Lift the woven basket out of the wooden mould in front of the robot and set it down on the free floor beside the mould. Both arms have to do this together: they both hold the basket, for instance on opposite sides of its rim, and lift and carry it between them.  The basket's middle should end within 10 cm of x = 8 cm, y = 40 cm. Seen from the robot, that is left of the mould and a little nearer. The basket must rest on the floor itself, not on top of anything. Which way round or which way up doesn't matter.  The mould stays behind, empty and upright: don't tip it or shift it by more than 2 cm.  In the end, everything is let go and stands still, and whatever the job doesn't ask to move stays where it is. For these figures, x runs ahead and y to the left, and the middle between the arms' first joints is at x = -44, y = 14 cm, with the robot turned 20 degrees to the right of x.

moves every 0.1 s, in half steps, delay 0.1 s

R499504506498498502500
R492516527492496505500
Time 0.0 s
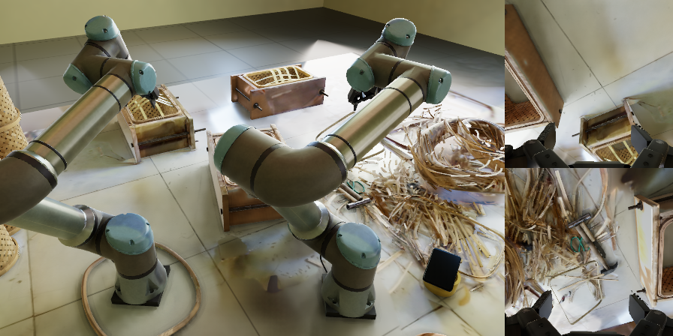C534 R595630521503587548400500507088 L413630531505588548400502507087

R479534556485492507500
R462554588477488510500
R440578612471482511500
R412604629467480507500
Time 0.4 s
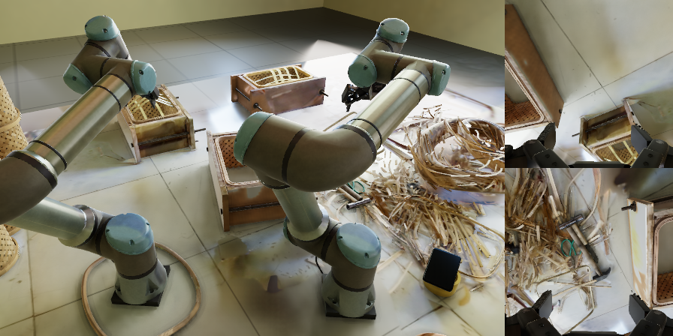C534 R592635529498591541400496503088 L413630531505588548400502507087

R380628636464478501500
R350646631463478495500
R328656615465478491500
R320656589471480489500
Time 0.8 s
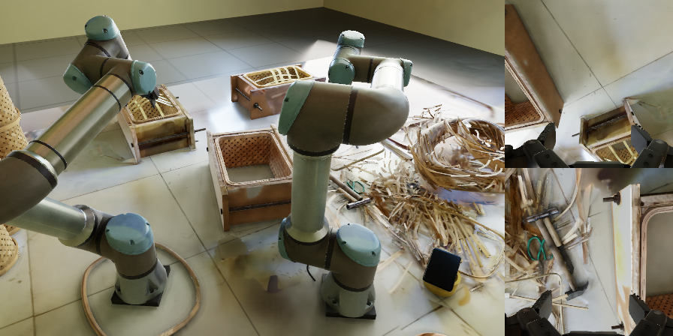C534 R572657553491598519401493491088 L413630531505588548400502507087

R331644562477482486500
R361618537483486488500
R409576519489490491500
R461532508496496496500
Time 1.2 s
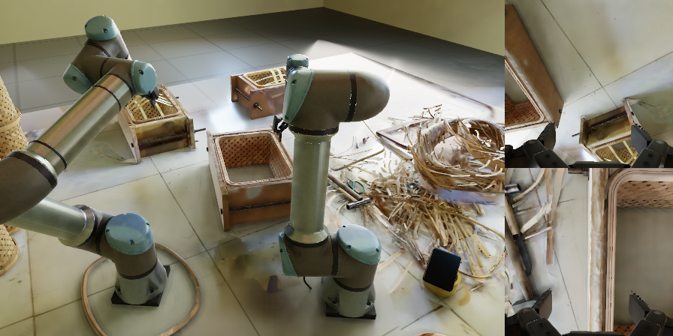C534 R539685566499600501402499480088 L413630531505588548400502507087

R492506503
hold
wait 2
L513510511496498498500
L546536536487496495500
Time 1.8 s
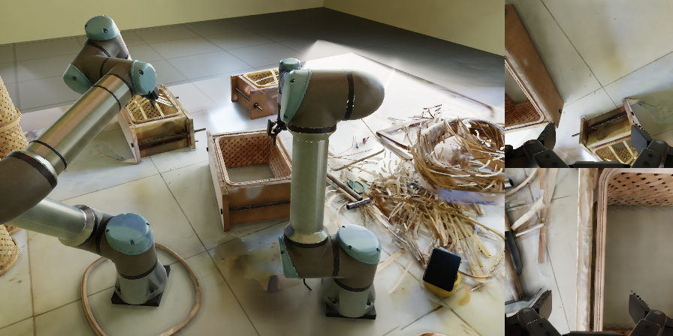C534 R536688567499600500402499478088 L413630531505588548400502507087

L595574567475490492500
L641614589463484491500
L671650592455480492500
L686676579451476497500
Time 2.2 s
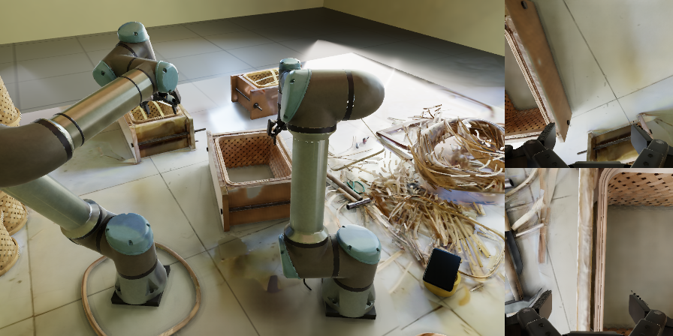C534 R536688567500600500402500479088 L431645543506594533400507499087

L684688555454474502500
L666682531460476506500
L630654512469480507500
L583602502480486506500
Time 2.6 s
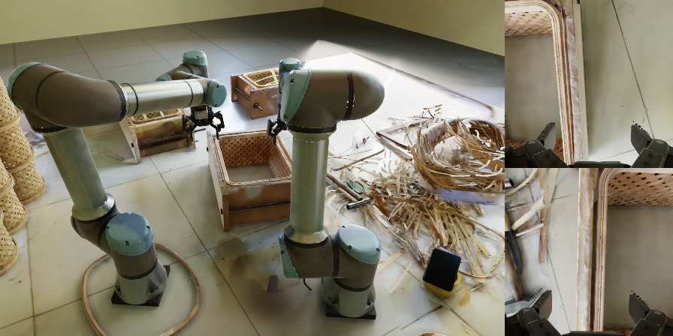C534 R536688567500600500402500479088 L463678552502600506402503482087

L538544498490494505500
L510510499
hold
hold
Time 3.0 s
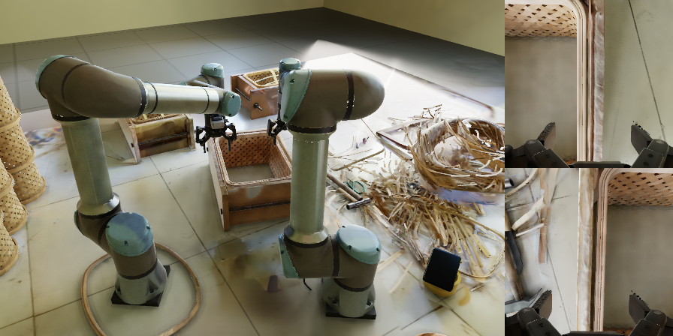C534 R536688567500600500402500479088 L470687552499600500403499478087

hold
hold
hold
hold
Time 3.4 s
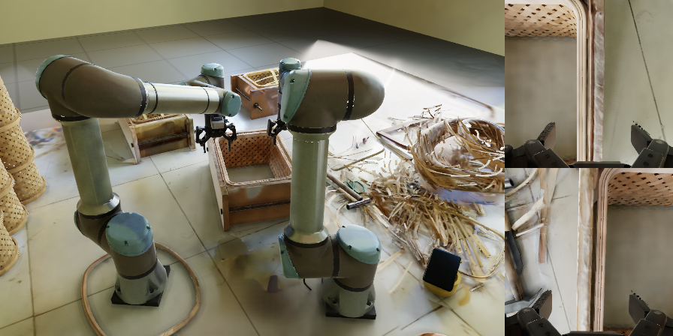C534 R536688567500600500402500479088 L470687552499600500403499478087

hold
hold
hold
hold
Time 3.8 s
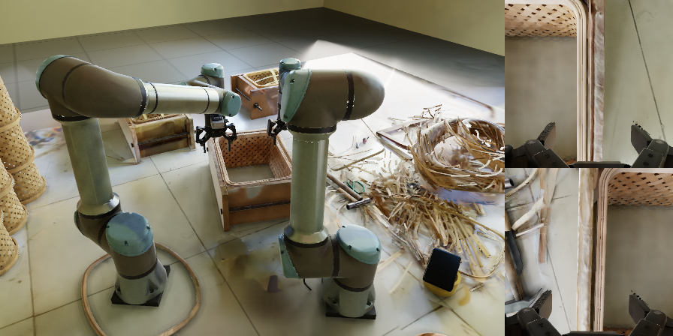C534 R536688567500600500402500479088 L470687552499600500403499478087

R500512502500500500479 L500512500500500500478
R502524502500500500479 L502524500500500500478
R502536500500500500479 L502534500500498500480
R502538498498500500495 L502534500
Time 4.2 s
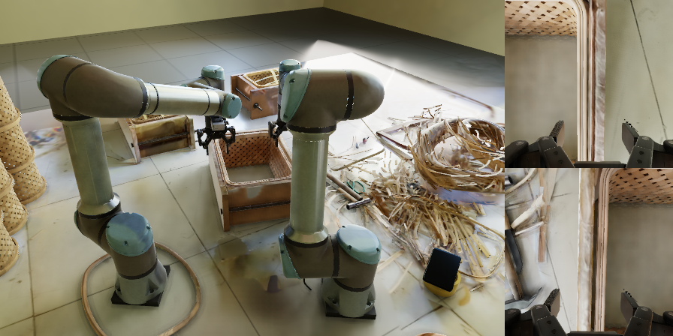C534 R536689567500600501402500479072 L470689552499600500403499478070

R502538498498500500490 L500534498500500500490
R502536498498500500490 L498534498500500500490
R500538496500498500490 L498534498500500500491
R500536498 L498534500
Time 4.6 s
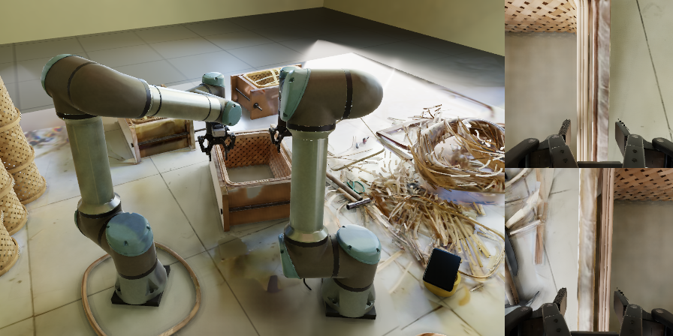C534 R537696568500600500402500479057 L470696552499600500403500477055

R500530496498500500490 L498526498500500500490
R500520496498500500490 L498518498500500500490
R502512498498500500490 L494508499500500500491
R506508499 L492504499
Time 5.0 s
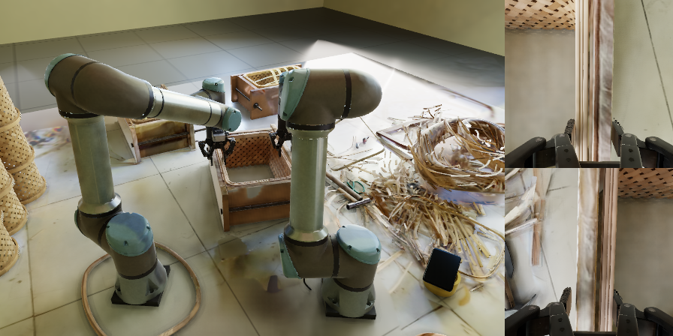C534 R537700567500600500402500478047 L470700552500600500403500477045

R506504499 L492500497
R506498499 L494496497
R504486500 L494486497
R504474500 L494476499
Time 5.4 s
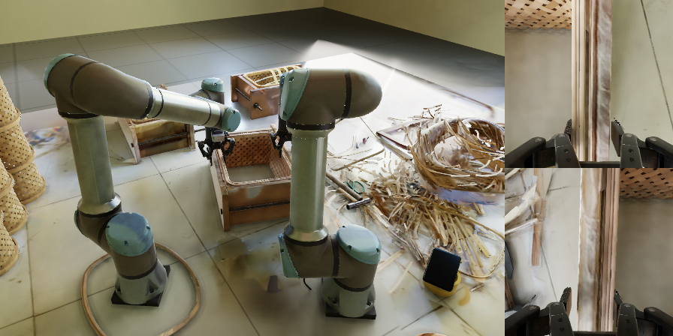C534 R537700567499600500402499478047 L470699552500600500403500478046

R504466502 L494468499
R504468500 L494468499
R504468502 L494468499
R502468500 L496468498
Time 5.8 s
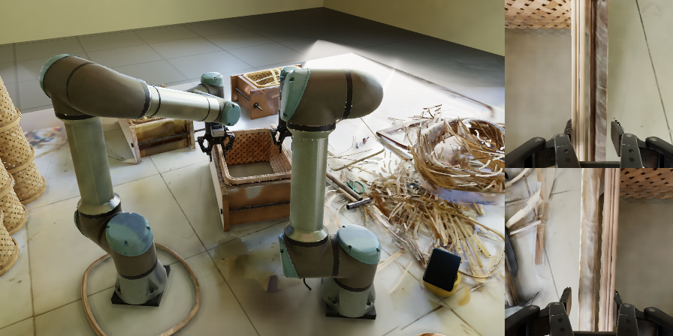C534 R537695567499600500402499478047 L470694552500600500403500478046

R502468500 L496468500
R500474498500500498494 L500474500500500500495
R496478498500500498494 L502480500500500500495
R494482499500500500489 L504484500500500500490
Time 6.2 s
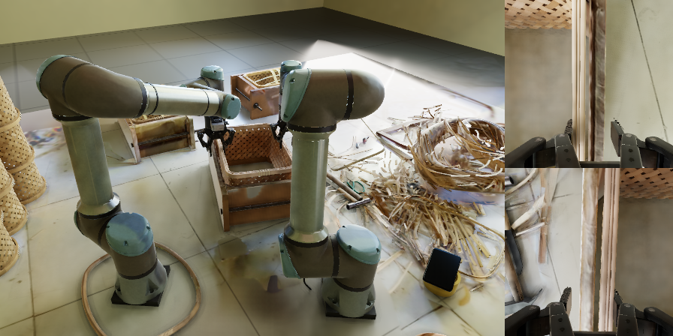C534 R537690567499600500402499478047 L470689552500600500403500478045

R496482500500500500494 L502484500498498502494
R494484499500500500489 L504482502500498500489
R496484498500500498494 L502484500500498502494
R494484497500500498489 L504484500500500500489
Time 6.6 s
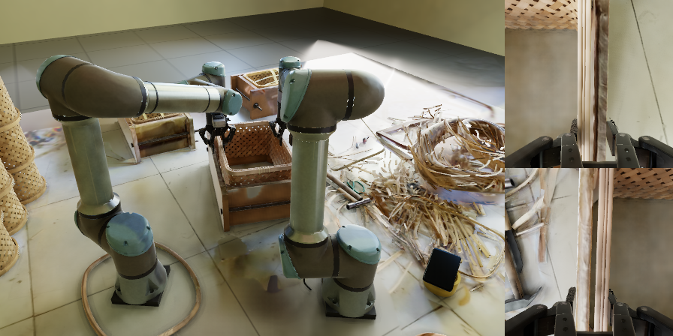C534 R535686567499600499402499478033 L472686552500600500403500477032

R496482498500500498494 L502484500498500502494
R494482499500500500489 L504482500500500500489
R496484498500500500494 L502484500500500502494
R494484499500500500489 L504484500500500500489
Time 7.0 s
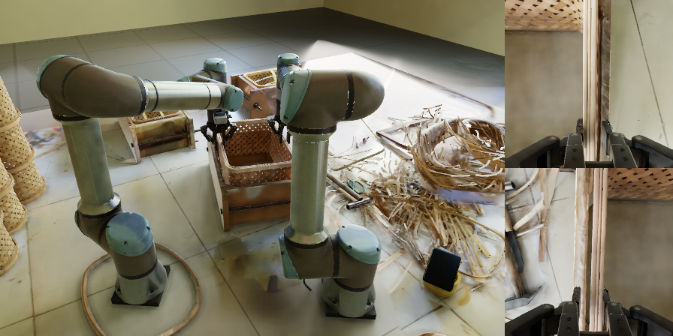C534 R534684567500600499402499478025 L473683552500600500403500477024

R496482498502500498494 L502484502498500502494
R496476498500500500481 L502480500500500500482
R500472500500500500486 L498474500500500502486
R498480500500500500487 L498480498500498500486
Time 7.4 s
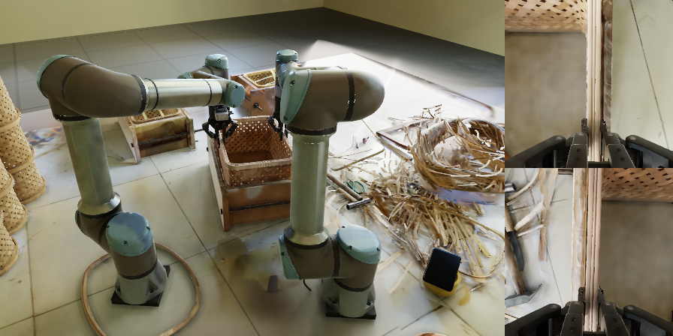C534 R533680566499600500402499478014 L474679553500600500403500478013

R500492500500500500488 L500490500500498500486
hold
hold
hold
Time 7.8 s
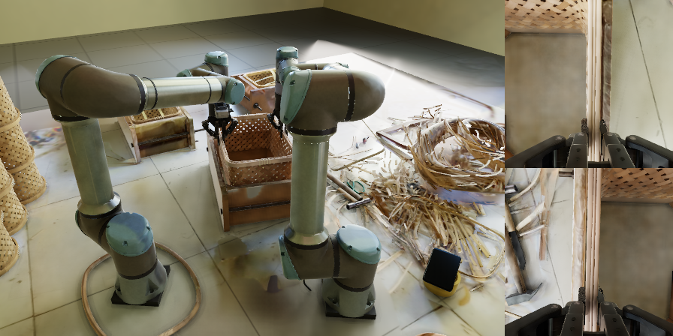C534 R533678567499600500402499478013 L474677553500600500403500477013

hold
R500490498 L498488498
R500478500 L498476500
R500466500 L498466500
R502464502 L500466500
R502466500 L500466500
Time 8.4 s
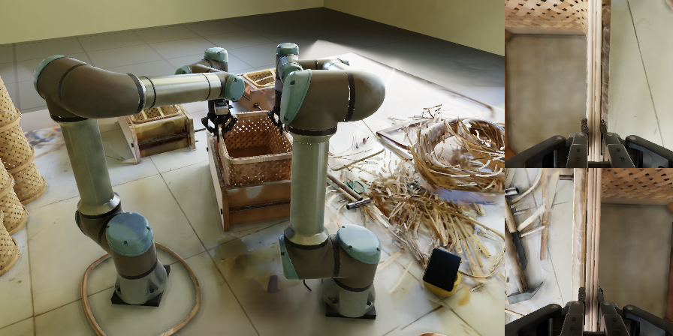C534 R533674566499600499402499478013 L474673553500600500403500477013

R502466500 L500466500
R502466500 L500466500
R502466500 L500466500
R502466500 L500466500
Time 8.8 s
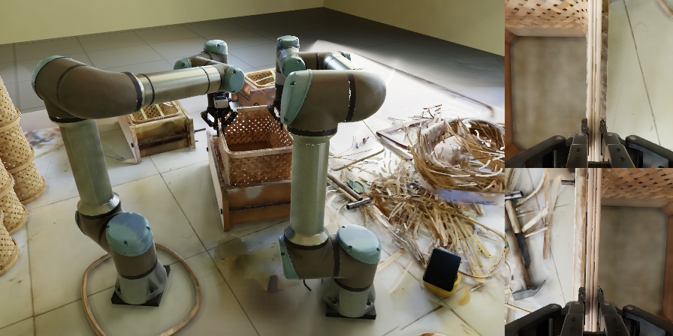C534 R533668566499600499402499478013 L474668553500600500403500477013

R502464500 L500466500
R500464500 L500466500
R500466500 L498466500
R500466500 L498466500
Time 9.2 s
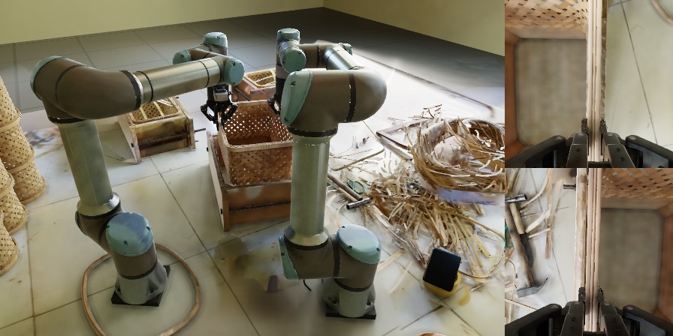C534 R533662566499600499402499478013 L474662553500600500403500477013

R498466500 L496466498
R496466500 L494466499
R496466498 L494468499
R488472497 L486474497
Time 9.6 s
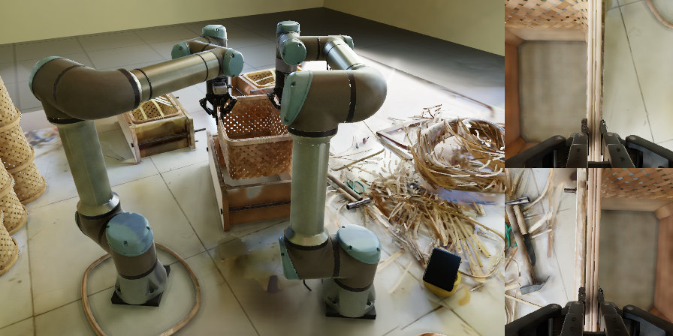C534 R533656566499600499402499478013 L473656553500600500403500477013

R480478496 L478478496
R471482495 L469482495
R473484494 L471484495
R471490495 L469490493
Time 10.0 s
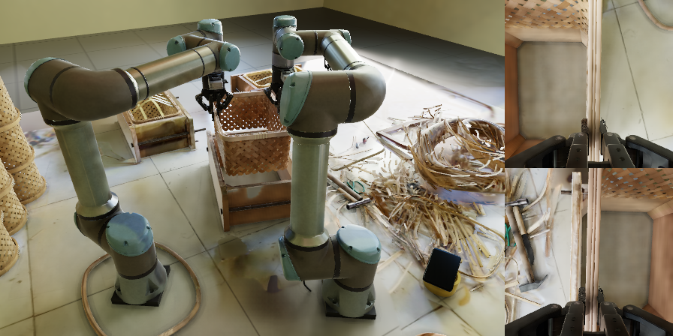C534 R529652566499600499402499478013 L470652552500600500403500477013

R471496495 L469494493
R467500493 L467498491
R469500493 L467498493
R467500493 L465500493
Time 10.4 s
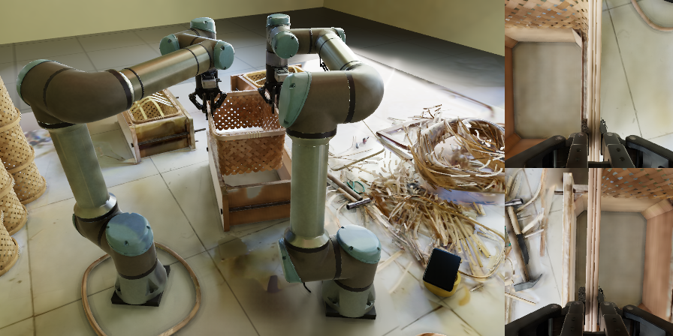C534 R524651564499600500402499478013 L464651551500600500403500477013

R467500493 L467500493
R467500493 L465500491
R469500493 L467500493
R467500495 L467500493
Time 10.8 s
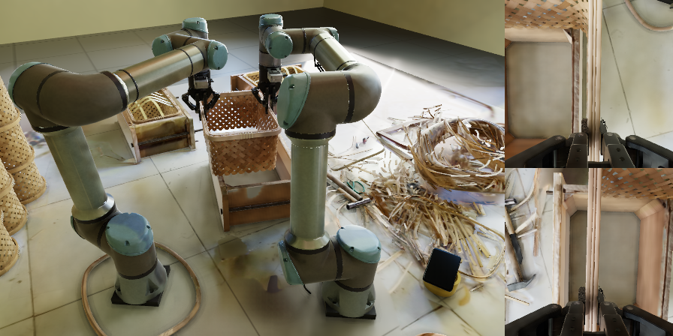C534 R518651563499600500402499478013 L458650549500600501403500477013

R467500495 L467502493
R467500493 L465502491
R469500493 L467502491
R469500493 L467500491
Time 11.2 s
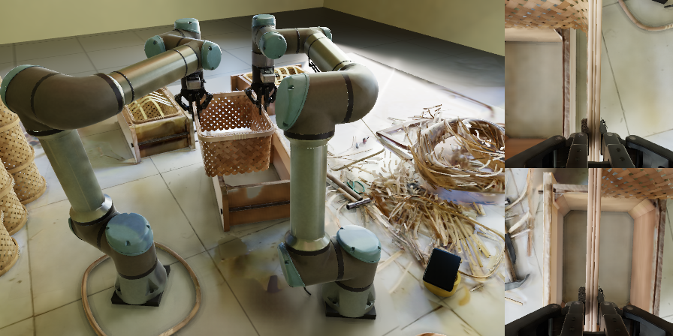C534 R513651562499600499402499478013 L453650548500600501403500477013

R467500495 L467500493
R467500493 L465500493
R467502495 L465500493
R467502493 L467502491
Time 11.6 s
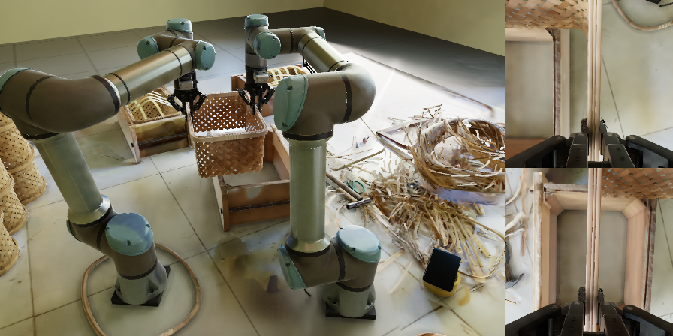C534 R506651561499600500402499478013 L447650547500600501403500477013

R467502493 L467502491
R467500493 L467500491
R467500495 L467500493
R467500493 L467500493
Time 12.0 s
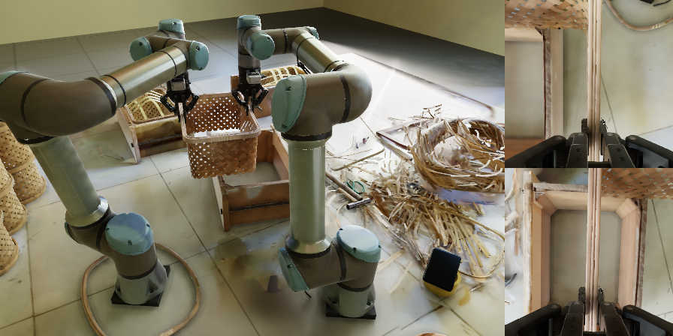C534 R500651560499600499402499478013 L441650546500600501403500477013

R469500493 L467502493
R467500493 L467500491
R467500493 L467502491
R467500493 L467500491
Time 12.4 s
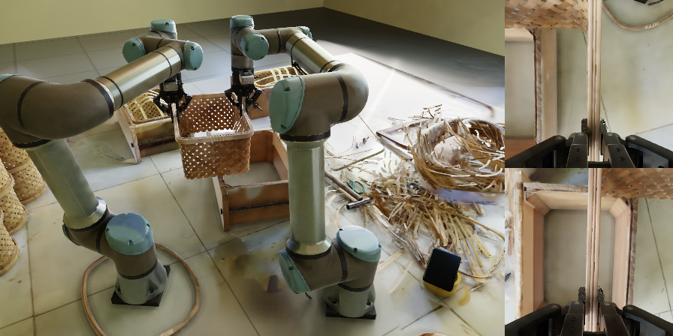C534 R494651558499600499402499478013 L435650545500600501403500477013

R467502493 L467502493
R467500493 L467500493
R467502493 L467502493
R467500493 L467500491
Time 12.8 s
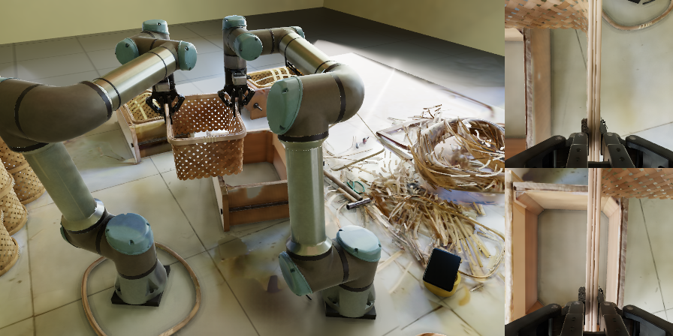C534 R489651557499600499402499478013 L430650544500600501403500477013

R467502493 L467502491
R467500493 L467500491
R469500493 L467500493
R469500493 L467500491
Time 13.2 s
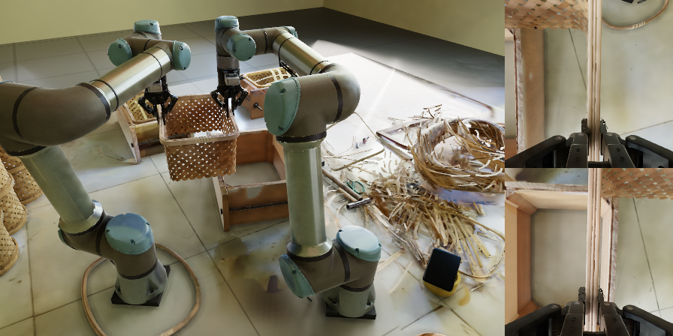C534 R483651556499600499402499478013 L424650542500600501403500477013

R467502493 L467502491
R467502493 L467502491
R467502495 L467500493
R469500495 L467500493
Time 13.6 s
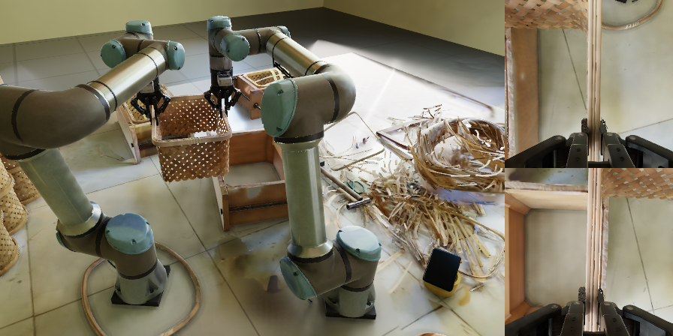C534 R477651555499600499402499478013 L418650541500600501403500477013

R467502493 L467502491
R467502493 L467502491
R467502493 L467502491
R469504493 L467504493
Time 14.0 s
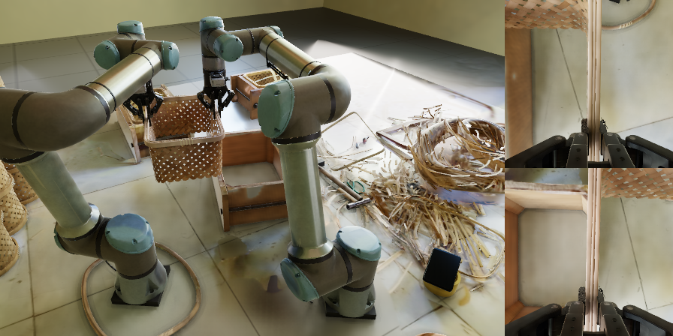C534 R472651554499600499402499478013 L413651540500600501403500477013

R469506493 L467508491
R469508493 L467508493
R467508495 L467508493
R469510495 L469508493
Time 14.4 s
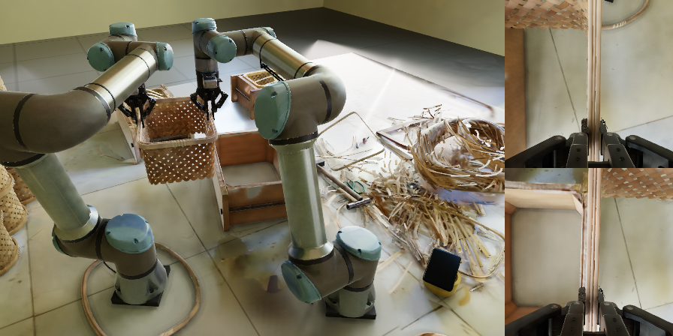C534 R465652552499600499402499478013 L406652538500600500403500477013

R469512495 L469512493
R469512495 L469512493
R469512495 L469512493
R471514495 L469514493
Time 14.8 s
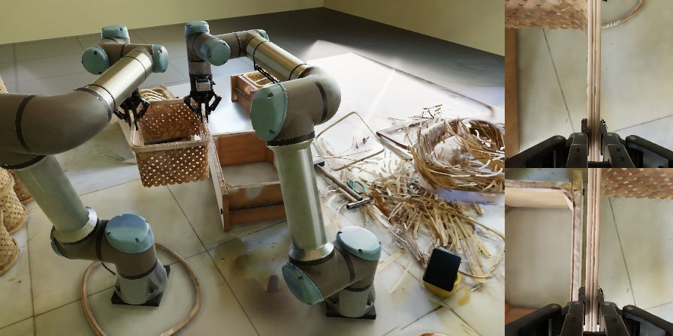C534 R460654551499600499402499478013 L401653537500600500403500477013

R471516495 L471516493
R471518495 L471518495
R471516495 L471516495
R473518494 L471518495
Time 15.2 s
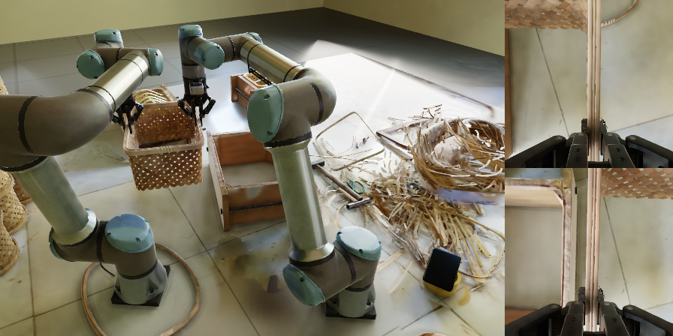C534 R455656550499600499402499478013 L396656536500600500403500477013

R473520494 L473520494
R475520494 L473522494
R475522494 L473520494
R475522494 L473522494
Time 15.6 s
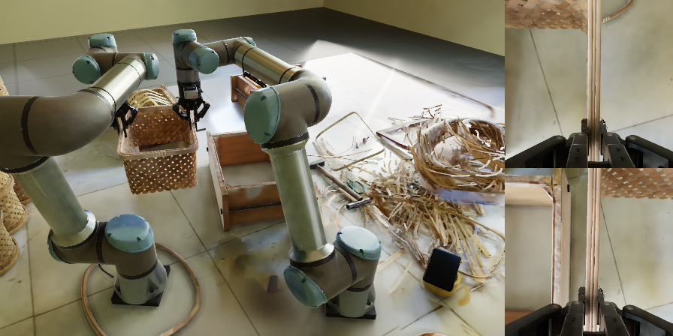C534 R450660549499600499402499478013 L391659535500600501403500477013

R476522496 L475522494
R476524496 L475524494
R476524496 L475522494
R478524496 L475524494
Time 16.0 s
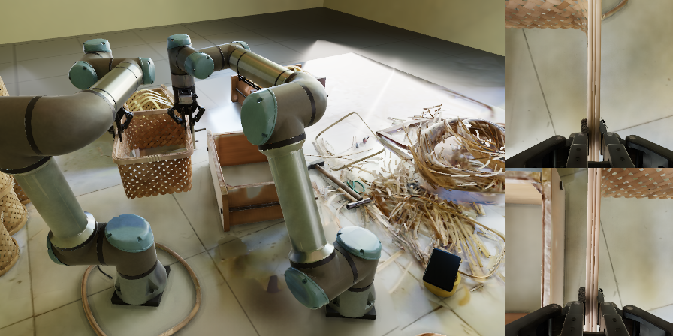C534 R446664548499600499402499478013 L386663534500600501403500477013

R478526496 L477526494
R480526496 L477526494
R479528494 L477526494
R479528494 L480526496
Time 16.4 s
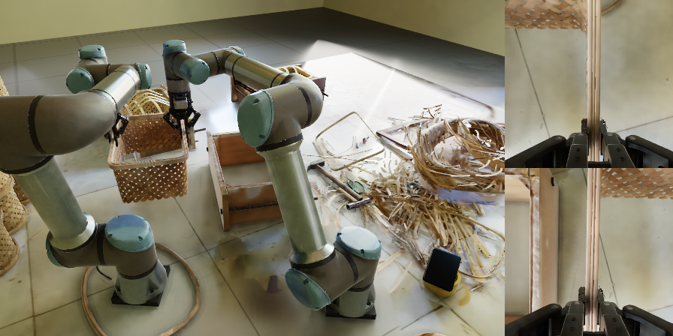C534 R441668547499600500402499478013 L382667533500600501403500477013

R482530496 L480528496
R482530496 L480528496
R482530496 L480528496
R482530496 L482530496
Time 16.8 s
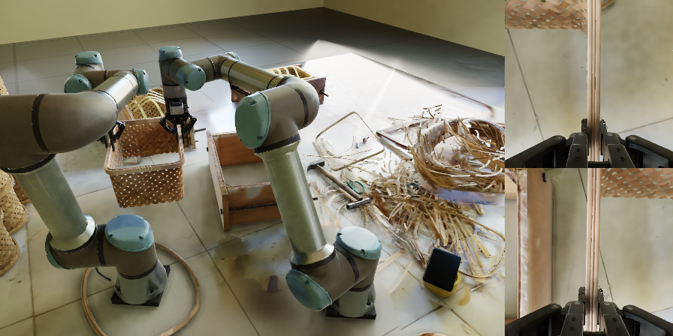C534 R438672547499600500402499478013 L379672533500600501403500477013

R484530496 L482530496
R484532496 L484530496
R484532496 L484530496
R486532495 L484530496
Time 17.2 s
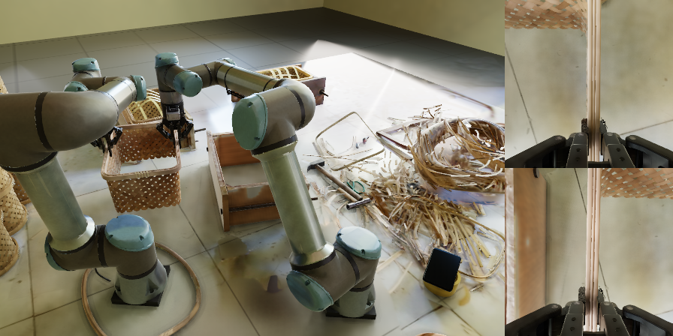C534 R435677546499600500402499478013 L376677532500600501403500477013

R486532495 L486530495
R487534495 L486532495
R487534495 L486532497
R487534495 L488532497
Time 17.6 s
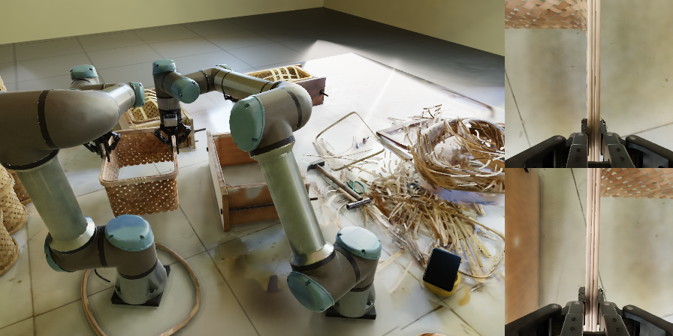C534 R432683545499600500402499478013 L373683531500600501403500477013

R490532497 L490530497
R492532497 L490530497
R492530497 L492528497
R494526497 L492524497
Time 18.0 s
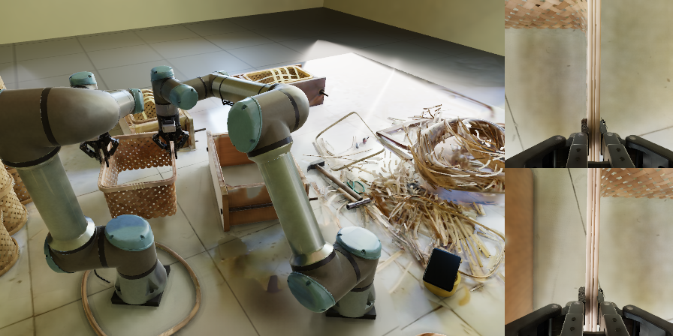C534 R430688545499600500402499478013 L371688531500600501403500477013

R496522496 L494520499
R498522498 L496518498
R498522498 L496518498
R498520498 L496518498
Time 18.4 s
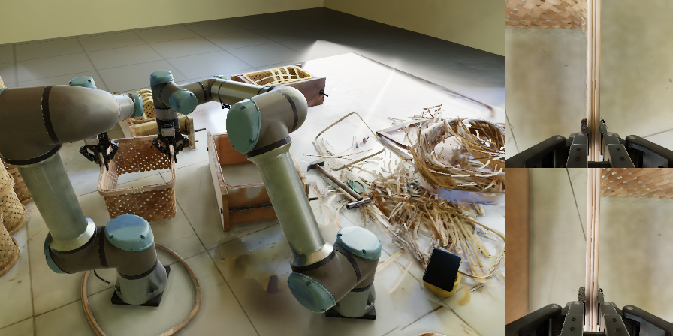C534 R429691545499600500402499478013 L370691531500600501403500477013

R498518498 L496516498
R500518498 L498516498
R500516498 L498514498
R500516498 L498512498
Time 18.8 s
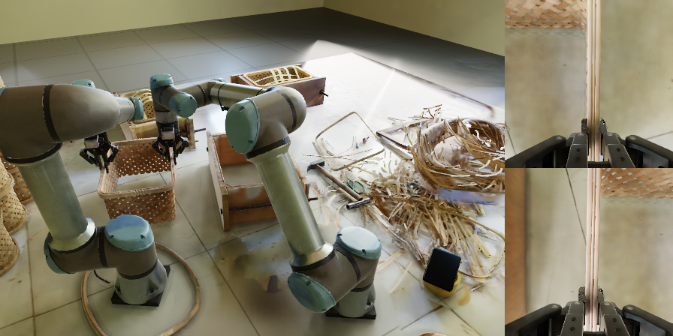C534 R429694545499600500402499478013 L370694531500600501403500477013

R498512498 L498510498
R498512498 L498510498
R500510498 L498508498
R500508498 L498506500
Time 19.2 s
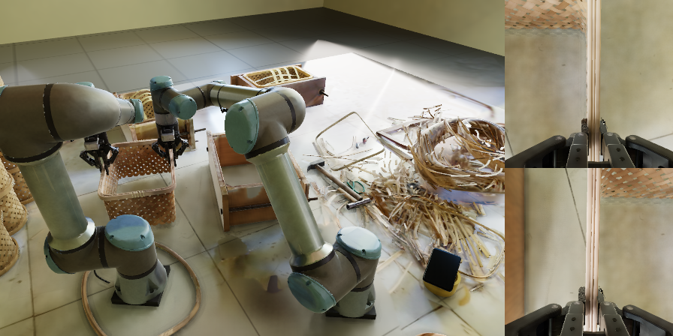C534 R429696545499600500402499478013 L369696531500600501403500477013

R500508498 L498506500
R500510498 L498508500
R500510498 L498508498
R500510498 L500508498
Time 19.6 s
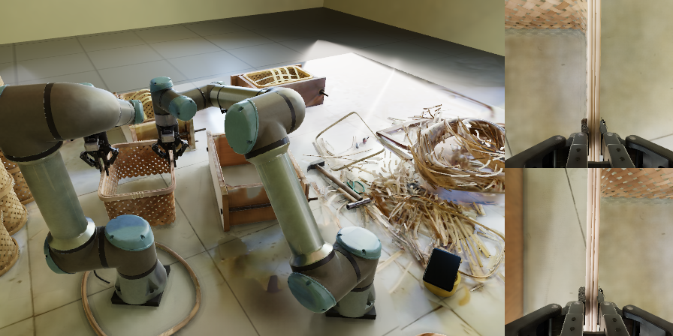C534 R428697545499600500402499478013 L369696531500600501403500477013

R502510498 L500506498
R502510498 L500508500
R502510498 L500508500
R500508498 L498508500
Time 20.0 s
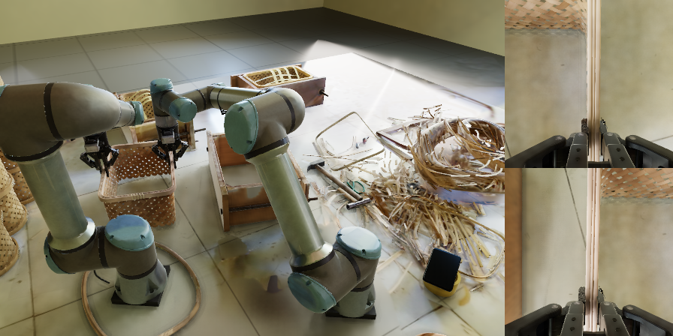C534 R428698545499600500402499478013 L369697531500600500403500477013

R500508500 L500506498
R500510500 L500506498
R500510500 L500506500
R500508500 L500506500
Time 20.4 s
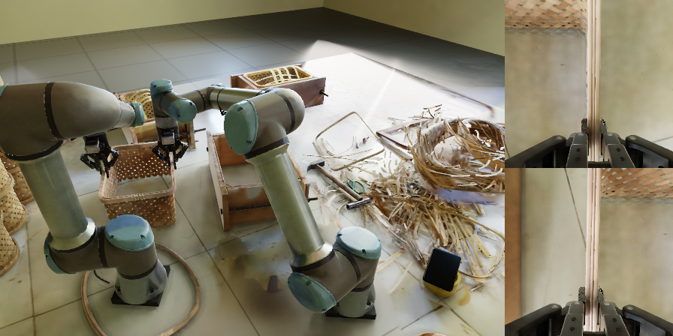C534 R428699545499600499402499478013 L369698531500600500403500477013

R502506498 L500504500
R502504498
hold
hold
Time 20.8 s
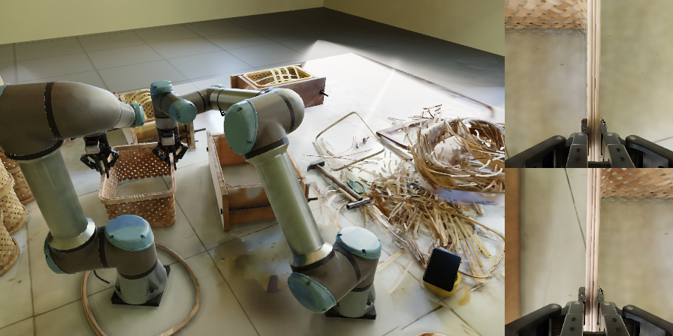C534 R428700545499600500402499478013 L369699531500600501403500477013

hold
R500500498500500498518 L500500500498500500516
R500500500500500498518 L500500500498500500516
R500500500500500498518 L500500500500500500516
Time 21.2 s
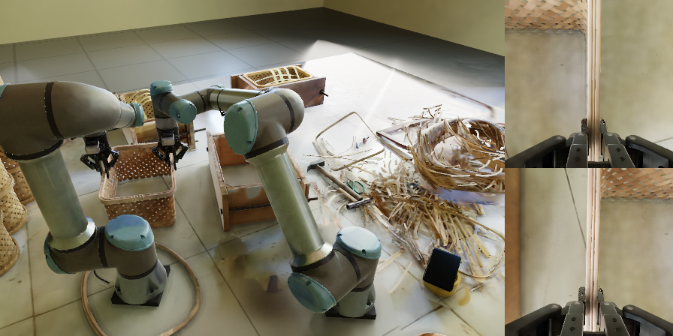C534 R429700544500600499402500478017 L369699531500600500403500477018

R498500502500500502509 L500500500502500500508
hold
hold
hold
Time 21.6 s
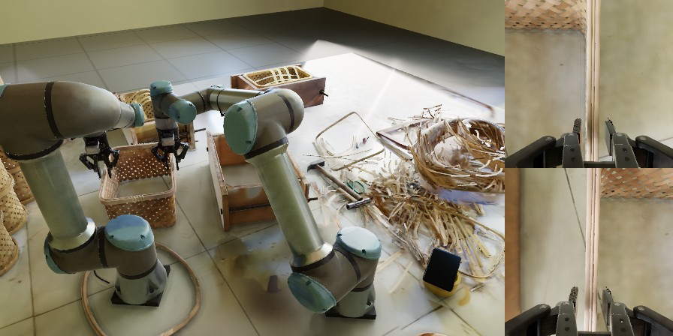C534 R428700544499600499402499478031 L369699531500600500403500477030

hold
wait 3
R500488500502500500520 L500488500500500500520
R500476500502500500520 L500476500500500500520
R500466500500500500519 L500466502500500500518
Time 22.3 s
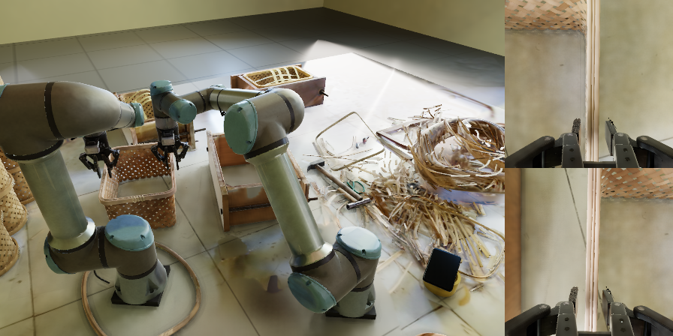C534 R429699545499600500402499478037 L369698530500600500403500477038

R498466498500500500507 L500466502500500500505
R498468498500500500537 L500466500500500500537
R500468498500500500537 L500468500500500500537
R500468498500500500537 L500468500500500500536
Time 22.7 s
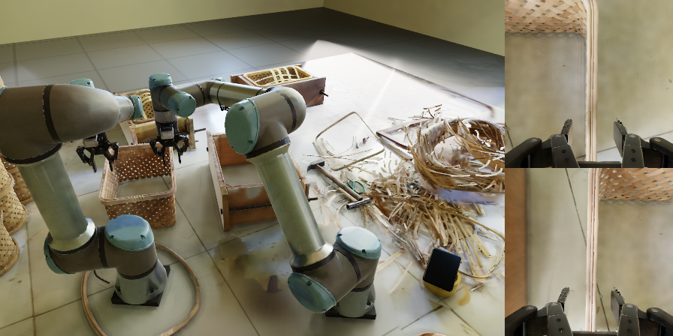C534 R429693545499600500402499478057 L369692530500600500403500477058

R500466498500500500525 L500468502500500500523
R498468498500500500512 L500466500500500500511
R498468498 L500466500
R498468498 L500466500
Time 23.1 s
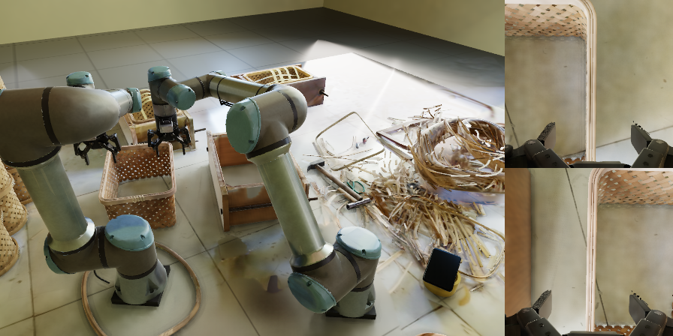C534 R429687545499600500402500478088 L369686530500600500403500477087

R500468498 L500468502
R500480498 L500480502
R500492498 L500490500
hold
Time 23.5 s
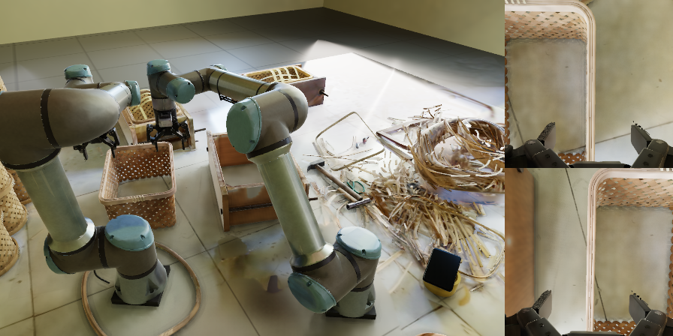C534 R429682545499600500402499478088 L369681531500600500403500477087

hold
hold
hold
hold
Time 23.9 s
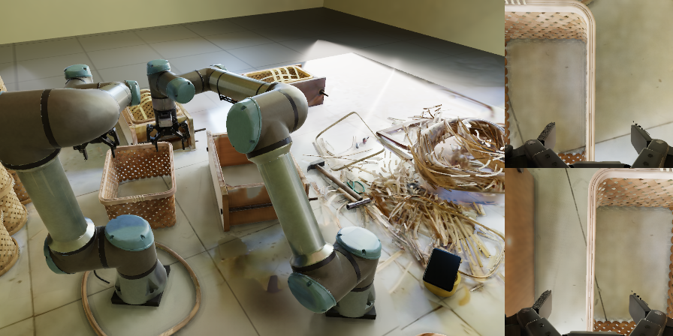C534 R429682545499600500402500478088 L369681530500600500403500477087

hold
hold
hold
hold
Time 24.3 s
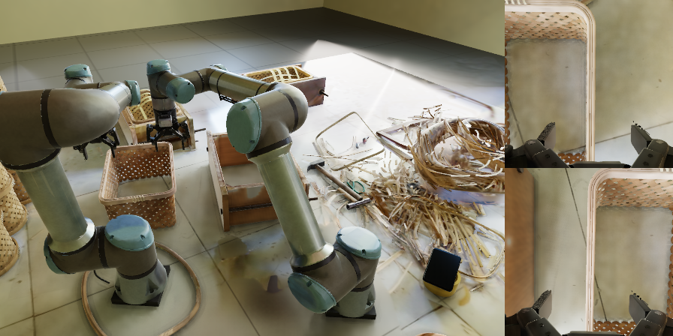C534 R429682545499600500402500478088 L369681530500600500403500477087

hold
hold
hold
hold
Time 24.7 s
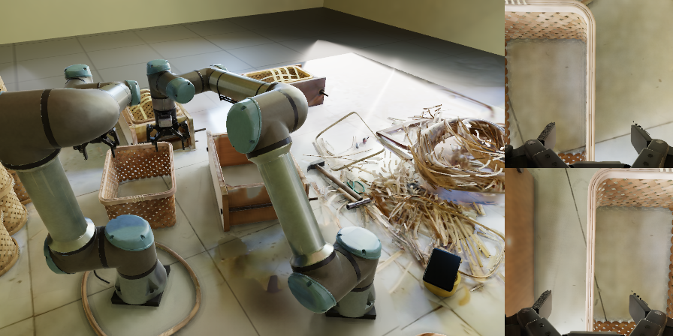C534 R429682545499600500402500478088 L369681530500600500403500477087

done
